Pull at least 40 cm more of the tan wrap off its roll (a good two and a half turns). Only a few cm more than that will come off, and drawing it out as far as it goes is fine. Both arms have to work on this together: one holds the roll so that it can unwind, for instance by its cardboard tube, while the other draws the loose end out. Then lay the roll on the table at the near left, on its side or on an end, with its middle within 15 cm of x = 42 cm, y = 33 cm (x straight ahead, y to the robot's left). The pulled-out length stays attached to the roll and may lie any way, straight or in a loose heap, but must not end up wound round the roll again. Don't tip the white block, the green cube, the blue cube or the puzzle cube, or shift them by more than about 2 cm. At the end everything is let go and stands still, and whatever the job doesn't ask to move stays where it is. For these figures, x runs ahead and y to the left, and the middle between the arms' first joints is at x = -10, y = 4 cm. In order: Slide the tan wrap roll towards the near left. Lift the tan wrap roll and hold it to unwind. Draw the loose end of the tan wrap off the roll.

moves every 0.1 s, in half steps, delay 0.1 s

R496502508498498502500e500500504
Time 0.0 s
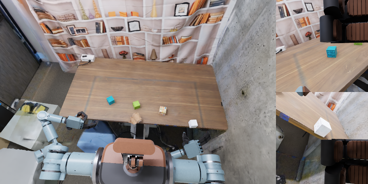C558 R609781332507563578400504506145e598777256 L400778367506534594600498495147e367766304

R482510531494492506500e497502518
R462512562489482509500e498502536
R442512592483472509500e499502554
R419508613481464509500e498500570
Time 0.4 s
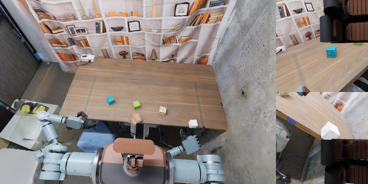C558 R603783342497568573400500496145e598777262 L401778367506534594600498495147e367766304

R393500623478454507500e497494582
R368490626478446501500e500488590
R345480620476438493500e498478600
R326472603477432485500e500470604
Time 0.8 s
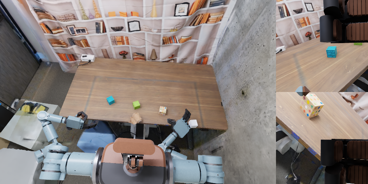C558 R578783369471581552409494459144e599775280 L401778367506534594600498495147e367766304

R319468579481428477500e498460602
R317470553482424467500e500450600
R327476527486424461500e500442594
R346486503489428455500e497436588
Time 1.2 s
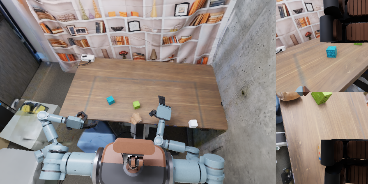C558 R538777385471594519445500416144e599766302 L401778367506534594600498495147e367766304

R369498484493434450500e495432580
R394506474495438450500e496430570
R422514469495444452500e500432558
R446520469497452456500e499436548
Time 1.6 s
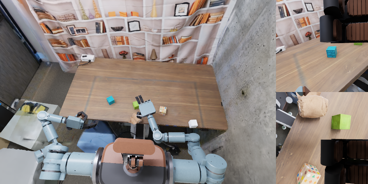C558 R511778381504600506495506400144e599751318 L401778367506534594600498495147e367766304

R466522472500460462500e498444538
R481520477498470470500e498454528
R489516483499478478500e497466520
R493510488499488488500e499480510
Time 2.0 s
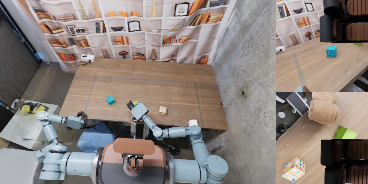C558 R505782376529595510525503403144e599740326 L401778367506534594600498495147e367766304

R498506494e498494504
R498504496
R496504496
R496504496
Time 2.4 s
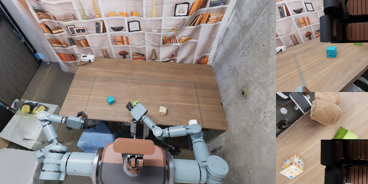C558 R505783375533594511528502404144e599738327 L401778367506534594600498495147e367766304

R498504498
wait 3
R500512498500496500481
R502522500500492500481
R506528502498490500500e521538479
R506528502498490500500e522544473
R504524498
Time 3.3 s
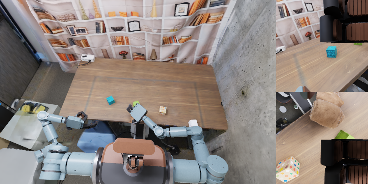C558 R504787375532594514535502406123e601742325 L401778367506534594600498495147e367766304

R506522500500494500500
R504526500500490500500
R506528502500492500500e513530477
R506528502500492500500e511532475
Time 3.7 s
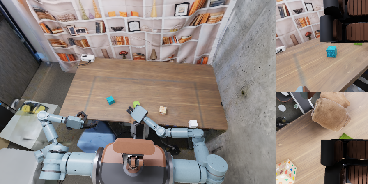C558 R505792375531594515541502409123e604746322 L401778367506534594600498495147e367766304

R504524500498494500500
R504522502
R502524500
R502528500
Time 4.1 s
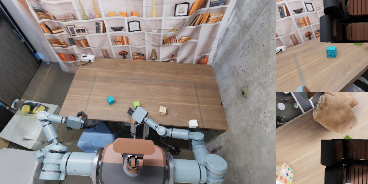C558 R506798375530594516544501410123e605751318 L401778367506534594600498495147e367766304

R500528500500498500500
R500528500
R502528502
R502514502500500500460
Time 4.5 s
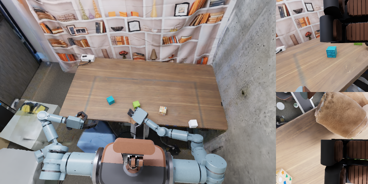C558 R506804375530594516544501410123e604754316 L401778367506534594600498495147e367766304

R500502502500500500460
R498500502500500500470
R496502504500500500473
R496502506
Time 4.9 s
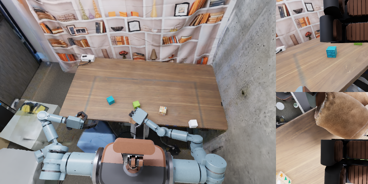C558 R506805375530594516544501410063e604755315 L401778367506534594600498495147e367766304

R496500506
R498498506
R498500508
R498500504
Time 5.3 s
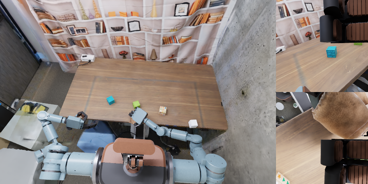C558 R505805376530594516544501410058e603754315 L401778367506534594600498495147e367766304

hold
R488478503500502500500
R478456505500504500500
R472466504498506502500
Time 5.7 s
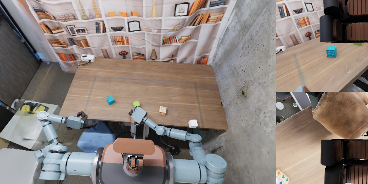C558 R504802377531594515543501410058e601753316 L401778367506534594600498495147e367766304

R474484504500506500500
R474490502
R474488504500504500500
R474488506500506500500
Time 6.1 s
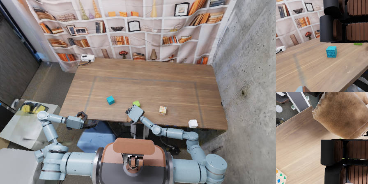C558 R498798378531594514540500408058e595751319 L401778367506534594600498495147e367766304

R474488504500504500500
R474488504500504500500
R482492503e477506491
R482498503500504500500e475510488
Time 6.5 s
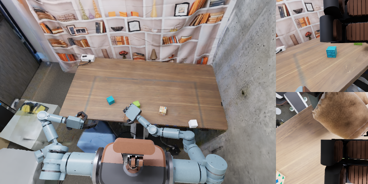C558 R493795379531594513537501407058e589749320 L401778367506534594600498495147e367766304

R474504504498506502500
R472504504500506500500
R472502504500506500500
R470502504500504500500
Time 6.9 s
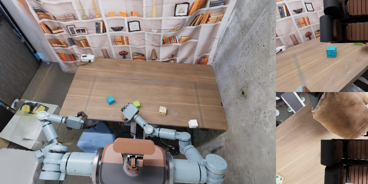C558 R488795381532594512533501406058e582750318 L401778367506534594600498495147e367766304

R472504506500506500500
R472504504
R484502501
R488508503502504500500
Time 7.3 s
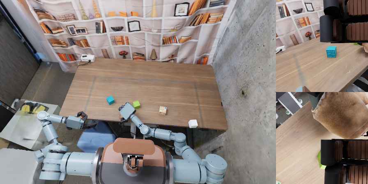C558 R483796382532594511529501404058e574749316 L401778367506534594600498495147e367766304

R482516503
R478520501500504498500
R482520503
R488510501
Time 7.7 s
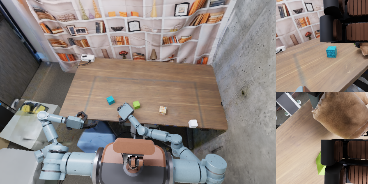C558 R479800383533594510526501403058e568749313 L401778367506534594600498495147e367766304

R498514502
R500524500
R500516500
R500508500
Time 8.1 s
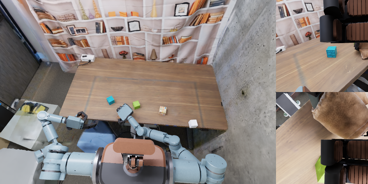C558 R478803383533594510526501403058e564748311 L401778367506534594600498495147e367766304

R500510500
R502508496500500500540
R504502494500500500540
R504500492500502500540
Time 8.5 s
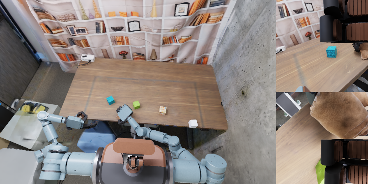C558 R478805382533594510526501404083e564749311 L401778367506534594600498495147e367766304

R503500490500502500540
R499502490498500502522e509494511
R502502494500500500506e507492512
R502462500502498498505
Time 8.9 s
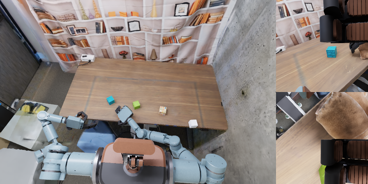C558 R478806380533594509526500403128e566749312 L401778367506534594600498495147e367766304

R500428500498500502505
R514430499489508513500
R532444500479514521500
R558448502478518525500
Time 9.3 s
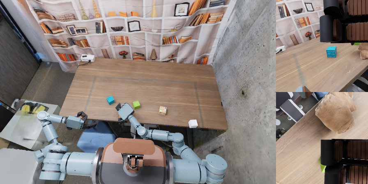C558 R481793379528596503522497403132e572748316 L401778367506534594600498495147e367766304

R574448501478518525500
R580448501475516524460
R580446501477516523460
R580446501477518523460
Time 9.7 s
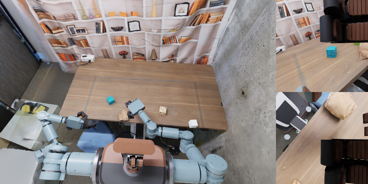C558 R497781380509598483511482402093e589749320 L401778367506534594600498495147e367766304

R582448503477518523460e564510494
R580448503479516523483e562510490
R578448501477518523492
R580446501477518523500
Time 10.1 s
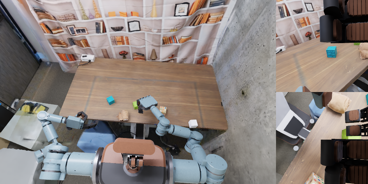C558 R514769380488593466502466406041e603749319 L401778367506534594600498495147e367766304

R580446503477516523500
R582448503477518523500
R582446503479518523500e547496489
R580446503479516523500e543496489
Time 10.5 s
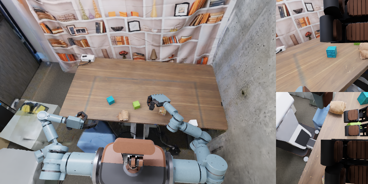C558 R532758380467582453498450413039e616747318 L401778367506534594600498495147e367766304

R580444503477518523500
R580446503477518523500
R580446503479518523500
R582446503479518521500
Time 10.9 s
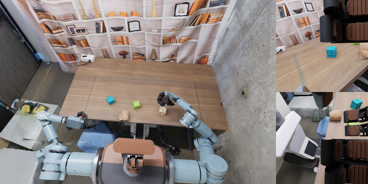C558 R550746380447565446498435424039e625745316 L401778367506534594600498495147e367766304

R582444503479518523500
R546468503489510513500e510496497
R512494503e492506502
R498500500
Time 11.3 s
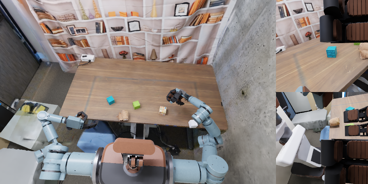C558 R563737381434552445499427432039e631742315 L401778367506534594600498495147e367766304

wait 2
L502500502e500500500
L508498505502498498500e504502500
L515498511504496494500e508506498
L523496519505496492500e510506497
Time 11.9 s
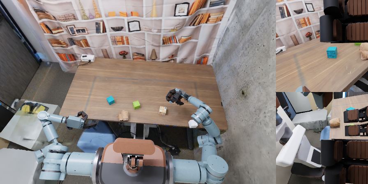C558 R562737381434552445499427432039e631742315 L401777368505533594600497496147e368766303

L532494524507494492500e512508495
L538492528507492488500e516510495
L542490531509492485500e520512495
L546486535511490483500e524512493
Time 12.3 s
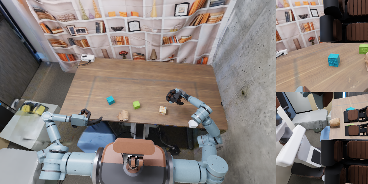C558 R562737381434552445499427432039e631742315 L408776374502527596599489501147e371769302

L550482537509488481500e525514490
L554478539509486479500e527514490
L555474541511484477500e531516488
L553472541509484475500e533516488
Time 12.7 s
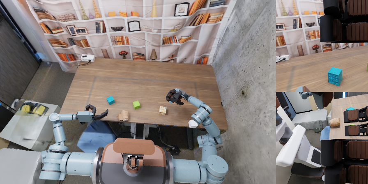C558 R562737381434552445499427432039e631742315 L419771383495519598596474510146e377772300

L551470541506482474500e535514486
L549466541506478472500e537514484
L546466537504478470500e539514482
L542468537500478470500e541512483
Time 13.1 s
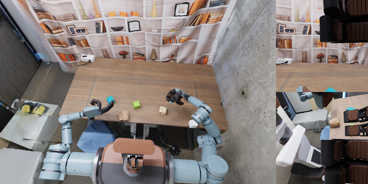C558 R562737381434552445499427432039e631742315 L430764393483516597585453523146e385775297

L536470536498476470500e541512483
L532474534496474470500e543510481
L528480530490474469500e543508481
L526484526488476469500e543506481
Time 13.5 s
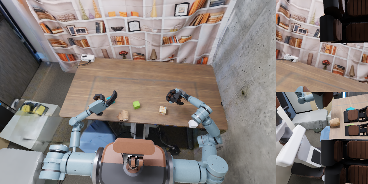C558 R562737381434552445499427432039e631742315 L437757401468523592566436539146e394777293

L522494525486476471500e543504481
L519502521482476471500e543504481
L523510513478478471500e543502479
L525518509476480473500e543500479
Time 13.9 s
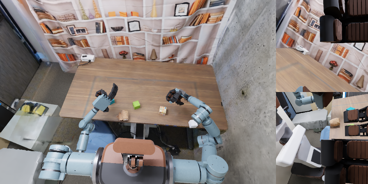C558 R562737381434552445499427432039e631742315 L441756407458542580541430558146e403778289

L526526502472482476500e541498481
L532532496471484478500e541496481
L535536490471486480500e539496482
L541540483469490480500e537494484
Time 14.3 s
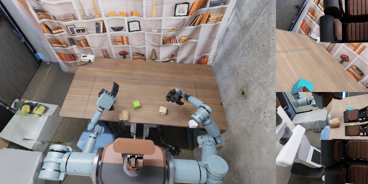C558 R562737381434552445499427432039e631742315 L446763407457565562519439577146e412778284

L545540477467492482500e537492484
L546542473467494486500e535492484
L552538467469498486500e531492486
L552536463469500490500e529492486
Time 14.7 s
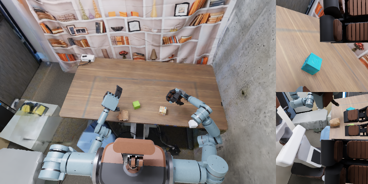C558 R562737381434552445499427432039e631742315 L456772402464584541507459591146e420776281

L550534459472500494500e529490486
L561528454471504486500e529490486
L549524457476506493500e523490489
L547520457478506493500e519492491
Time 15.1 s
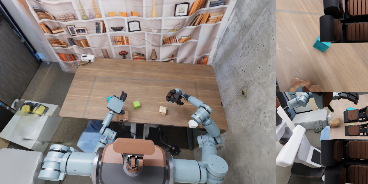C558 R562737381434552445499427432039e631742315 L466780393469593521506480598146e426774278

L544516459480506493500e518492493
L538512464484506497500e516492493
L532510468486504497500e514494495
L524506474488504499500e510496495
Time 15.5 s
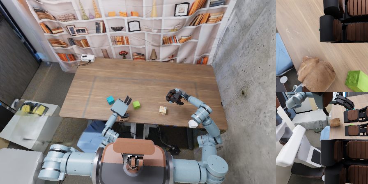C558 R562737381434552445499427432039e631742315 L475784384473596508510494599146e430772276

L517504481492504498500e508496498
L511502489e504498498
L506500496e500500500
hold
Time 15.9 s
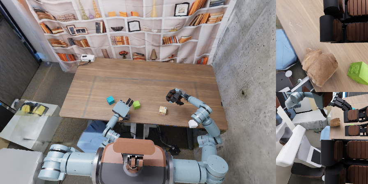C558 R562737381434552445499427432039e631742315 L478784381475597504511499599146e431772276

hold
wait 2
L502502500e496502504
L504506498498500500500e494502506
L506508494494500502500e493502508
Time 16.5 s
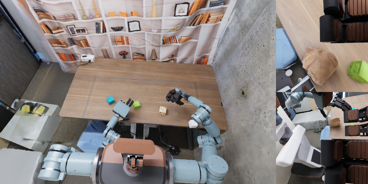C558 R562737381434552445499427432039e631742315 L479785381475597504511499599146e430772276

L509512489492500502500e491504513
L509516491494498502500e485504515
L507518492494496504500e483506517
L504518492494494504500e481504519
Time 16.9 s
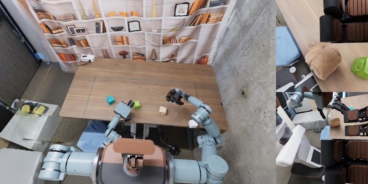C558 R562737381434552445499427432039e631742315 L481788378474597498510505599146e428773279

L502516494496492504500e481504521
L500514496496490504500e479504523
L496512500500488504500e480504525
L494508504504488504500e477504523
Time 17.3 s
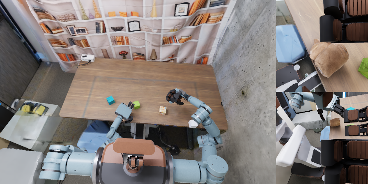C558 R562737381434552445499427432039e631742315 L481791377473596492503509600146e424774283

L492504506506490502500e479502523
L493498508508490500500e479502521
L493498510508488500500e481500521
L495496510510490499500e485500519
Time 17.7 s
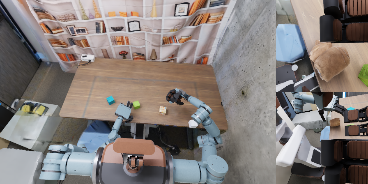C558 R562737381434552445499427432039e631742315 L480792378474596493493506600146e420774288

L496494508510494499500e487500515
L496496506508496500500e489500511
L498498504e494500506
Le498500504
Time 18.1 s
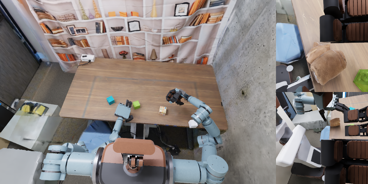C558 R562737381434552445499427432039e631742315 L479791379475597497489500599146e417774290

hold
hold
hold
hold
hold
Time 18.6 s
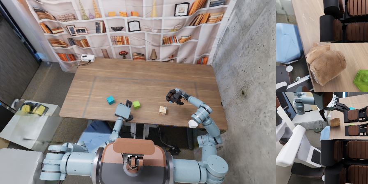C558 R562737381434552445499427432039e631742315 L479791380475597498489499599146e417774291

L500512500500500500479
L498522500500500500479
L498526500
L500526500
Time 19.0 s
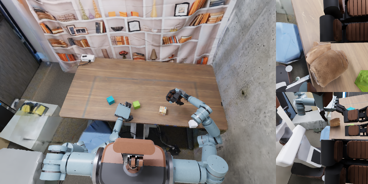C558 R562737381434552445499427432039e631742315 L479794380475597498488499599122e416774291

L498526500
L498526500
L498526500
L498524500
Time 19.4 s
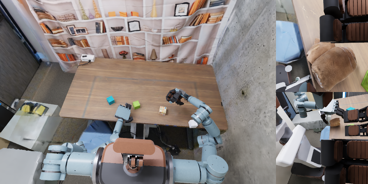C558 R562737381434552445499427432039e631742315 L479799380475597498488499599123e415775291

L498522500
L498520500
L500514502
L500510502
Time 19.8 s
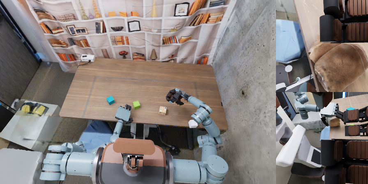C558 R562737381434552445499427432039e631742315 L479804380475597497488500599123e413775291

L500506500500500500460
L500502502500500500460
L500500504500500500469
L498498506500500500473
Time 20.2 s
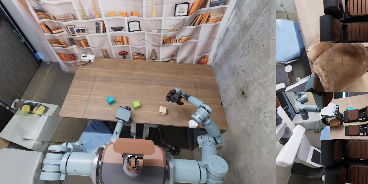C558 R562737381434552445499427432039e631742315 L479805380475597498488500599074e413775292

L498500506500500500495
L498500508500500500505
L498500508
L500500506
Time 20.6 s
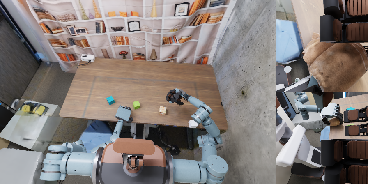C558 R562737381434552445499427432039e631742315 L479805381474597498489499599057e413775292

L500500504
hold
L500488500
L498476500
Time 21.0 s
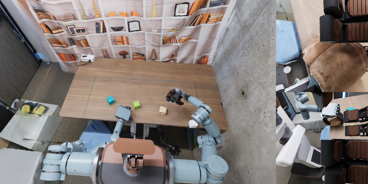C558 R562737381434552445499427432039e631742315 L479805382474597498489499599057e413774293

L506458504501500484500
L514446507502502468500
L513442509502504466500
L511444509500504466500
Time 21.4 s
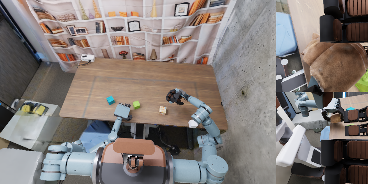C558 R562737381434552445499427432039e631742315 L481795383490599499490500599057e412775293

L513444509500502466500
L513444509502502468500
L511444509502504468500
L511444509500504466500
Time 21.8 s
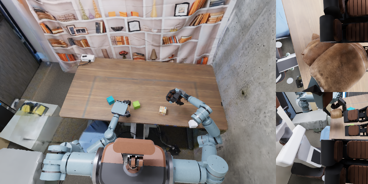C558 R562737381434552445499427432039e631742315 L484783385517599499493503600057e409775294

L513444509500502466500
L513444509502502468500
L511444509502502466500
L511446509500502466500
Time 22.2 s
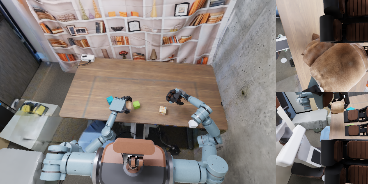C558 R562737381434552445499427432039e631742315 L487770387543590498496504600057e408775294

L513448509500504468500
L511446509502504468500
L511446509502502468500
L513448509500502468500
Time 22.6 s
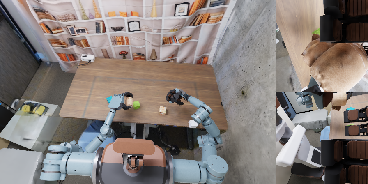C558 R562737381434552445499427432039e631742315 L490757389566575497500504600057e409775295

L513446509500502468500
L513446509502502468500
L515448509502504468500
L513448509502502468500
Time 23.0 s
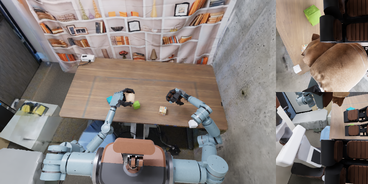C558 R562737381434552445499427432039e631742315 L493745390584554495504504600057e411774296

L506470506501500484500
L502496502
hold
hold
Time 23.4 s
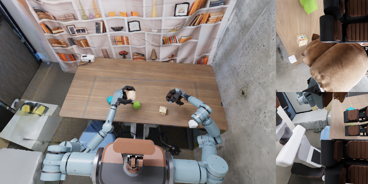C558 R562737381434552445499427432039e630742315 L494740391589546495504503600057e412773299

hold
R494500502498502504500e496502500
R475502510493506514500e484510503
R451508519484508527500e466522506
R431512526476512538500e450530507
R416516531471516546500e438538504
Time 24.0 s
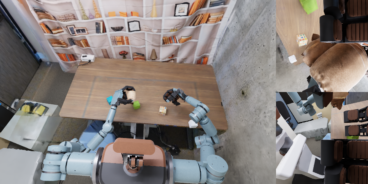C558 R555738384424535445507421439039e625745316 L494740391589546495504503600057e412773299

R406526532465518550500e426544499
R400534532457522553500e417544493
R396540530451524555500e411542485
R393550525449524553500e408540478
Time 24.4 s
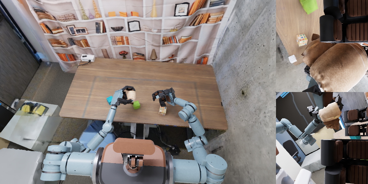C558 R535744392411486457533414460039e609754315 L494740391589546495504503600057e412773299

R395558514449522549500e408536472
R400562506449522545500e412530467
R408562498450520539500e418522465
R417558489456516533500e428516466
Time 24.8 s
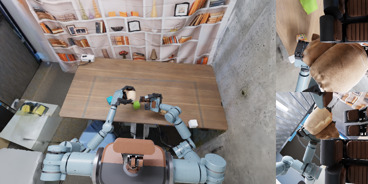C558 R513756396420442489560421485039e591761309 L494740391589546495504503600057e412773299

R429548486464514526500e442510470
R447536485473510518500e456506477
R469522490485504511500e475502488
R490508497494500504500e492500496
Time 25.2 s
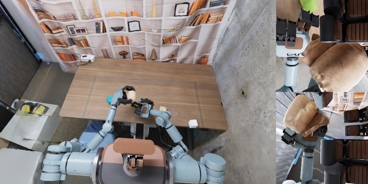C558 R500765394432428513572431497039e579764304 L494740391589546495504503600057e412773299

hold
hold
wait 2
R478480497
R458460497
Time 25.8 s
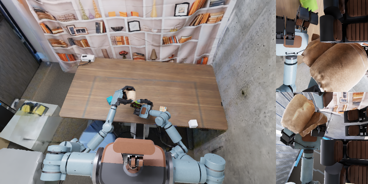C558 R499766394433427515573432498039e578763304 L494740391589546495504503600057e412773299

R462458496
R474464498e503486520
R482476497e515490519
R492486498
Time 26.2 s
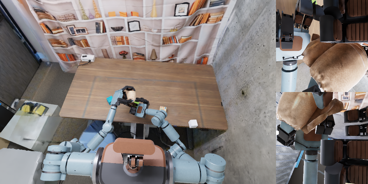C558 R491758393433427515573432499039e575760306 L494740391589546495504503600057e412773299

R496492500502500500460
R498496500500500500460
hold
hold
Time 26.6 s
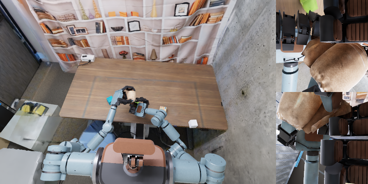C558 R491757393433427514573432498000e576760307 L494740391589546495504503600057e412773299

hold
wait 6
R498508496502498494500e500500500
R491526485505494480500e500496504
R486550471508488461500e503490510
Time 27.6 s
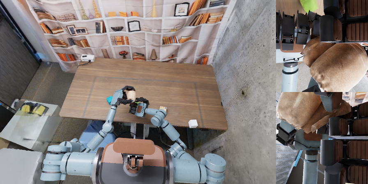C558 R490758392430430513570429498000e576759308 L494740391589546495504503600057e412773299

R492572462513482445500e503484516
R510588461516480431500e503480520
R536596466517482419500e501476522
R563594478521484413500e499476522
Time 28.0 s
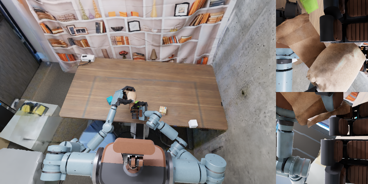C558 R491775384405469497531405497000e576755311 L495740391589545494505503600057e412773299

R590580490523488410500e499476520
R608558503525494410500e499476520
R617532513527498414500e497476518
R617506519527502422500e499480514
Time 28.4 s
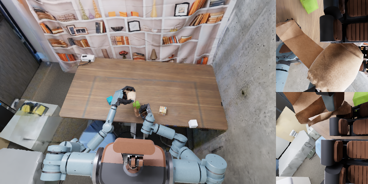C558 R511791382408539490464409481000e576750316 L495740391589546495505503600057e412773299

R605486518526504432500e499482512
R587476515523506445500e499486510
R563476512518506459500e498490506
R534482506511502477500e498494504
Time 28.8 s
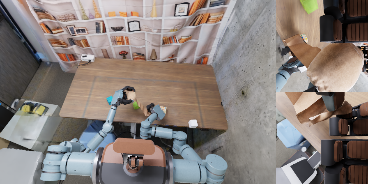C558 R533788385437578504425441469000e575747318 L495740391589546495505503600057e412773299

R510492501504500494500e502498502
hold
hold
hold
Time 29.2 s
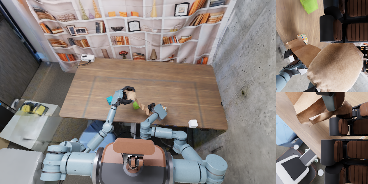C558 R536786386442581507421447468000e575746319 L495740391589546495505503600057e412773299

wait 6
L494508504500500502500e498500498
L475530518497498510500e492504495
L448560533493494520500e483508487
L420582541493492524500e475510482
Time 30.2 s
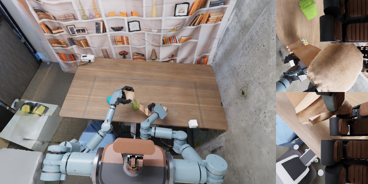C558 R536786386442581507421447468000e575746319 L491745394586551495503505600057e410774298

L394598543492492533500e466512476
L370608538492492539500e462514472
L355604527494494538500e458512469
L341602516497494544500e454510469
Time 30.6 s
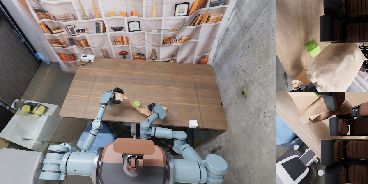C558 R536786386442581507421447468000e575746319 L466766402570571496496510599057e403777293

L336588504499496546500e450508469
L341570492501500544500e452506469
L347554485505500544500e452502471
L369536480504500538500e456500475
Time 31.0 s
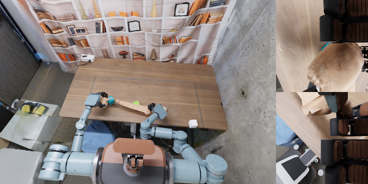C558 R536786386442581507421447468000e575746319 L431785403540592498492506599057e393778286

L392524479504502532500e465498478
L421514483504502526500e473498486
L455506489503502514500e483498491
L484502495e494500496
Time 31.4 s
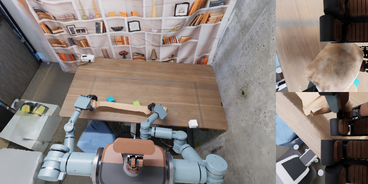C558 R536786386442581507421447468000e575746319 L410789399519598500492501600057e386778282

hold
hold
hold
hold
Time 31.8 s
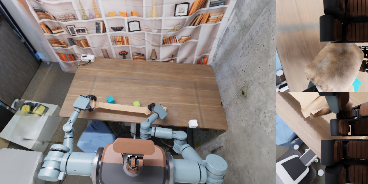C558 R536786386442581507421447468000e575746319 L409789398518598501493500600057e386778282

R492510502504496500500 L502510500
R486520503506494500500 L504518500
R484522501504494498500 L506520500
R484522501504494498500 L504522500
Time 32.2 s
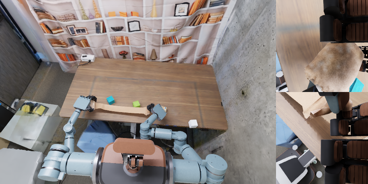C558 R534789387443582508422449464000e575747318 L409792398517599501493500600057e388778281

R484522503504494500500 L504522500
R484522503504492500500 L506522500
R484522501504492498500 L506520500
R484522501504494498500 L506520500
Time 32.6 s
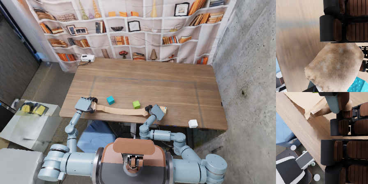C558 R531793387443582508424451458000e574749316 L410797398517599501493500600057e392779281

R486522503506494500500 L504522500
R484522503506492500500 L504522500
R484522501504494498500 L506520500
R490514501 L504512500
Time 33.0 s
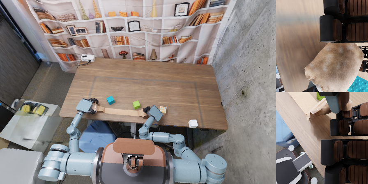C558 R527798388443582508426453452000e572750314 L411802398517599501493500600057e396780281

R488514501502496500500 L504512500498498500500
R486518503504492500500 L504518500
R490516501504494500500 L504516500
R492512500 L502512500
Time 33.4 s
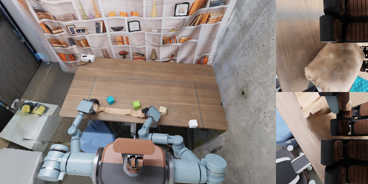C558 R524801388443582508428455448000e570751312 L412805398517599501492501600057e398780282

R496506500500498498540 L502506498500500500540
R498500500500498500540 L502502494500500500540
R500500500500500500523 L500500492500500500540
R500502500500500500505 L502500492500500500538
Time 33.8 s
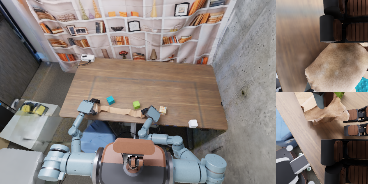C558 R523802389443582508428455447039e570752312 L412806397517599500492501600094e400780281

L502500494500500500522
L500500494500500500505
L500500496
hold
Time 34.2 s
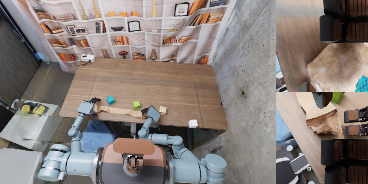C558 R523802389443582508428455447041e570751312 L412806396517599500492501600124e399780280

R506478500 L500478500
R510456497 L500456500
R514426499 L500428500
R520406499 L500406500
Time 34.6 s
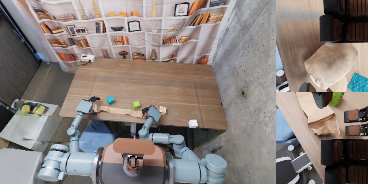C558 R525796388443582507428455447041e573750314 L412799396519598500491502600124e395779279

R522400499 L498402500
R522400499 L496404500502502506500
R510442501 L494446502502502506500
R500486502 L492488504502500506500
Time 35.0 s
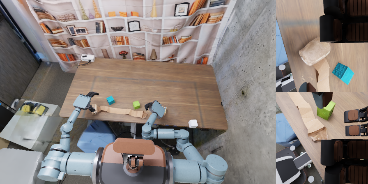C558 R529776387443582508428455447041e579745321 L412779396519598500492502600124e379776281

hold
hold
hold
hold
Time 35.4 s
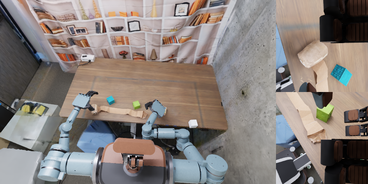C558 R529774388443581508429455447041e579744321 L412778396517599500492501600124e378776282

hold
hold
hold
hold
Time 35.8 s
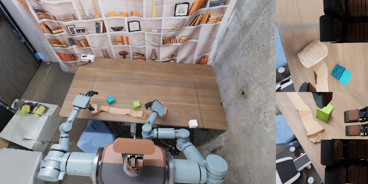C558 R529774388443581508429455447041e579744321 L412778396517599500492501600124e378776282

hold
hold
hold
hold
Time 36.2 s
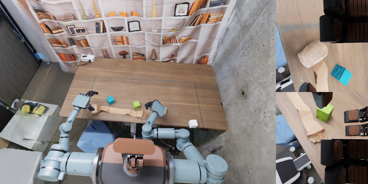C558 R529774388443581508429455447041e579744321 L412778396517599500492501600124e378776282

hold
hold
hold
hold
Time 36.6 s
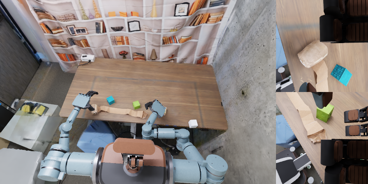C558 R529774388443581508429455447041e579744321 L412778396517599500492501600124e378776282

done
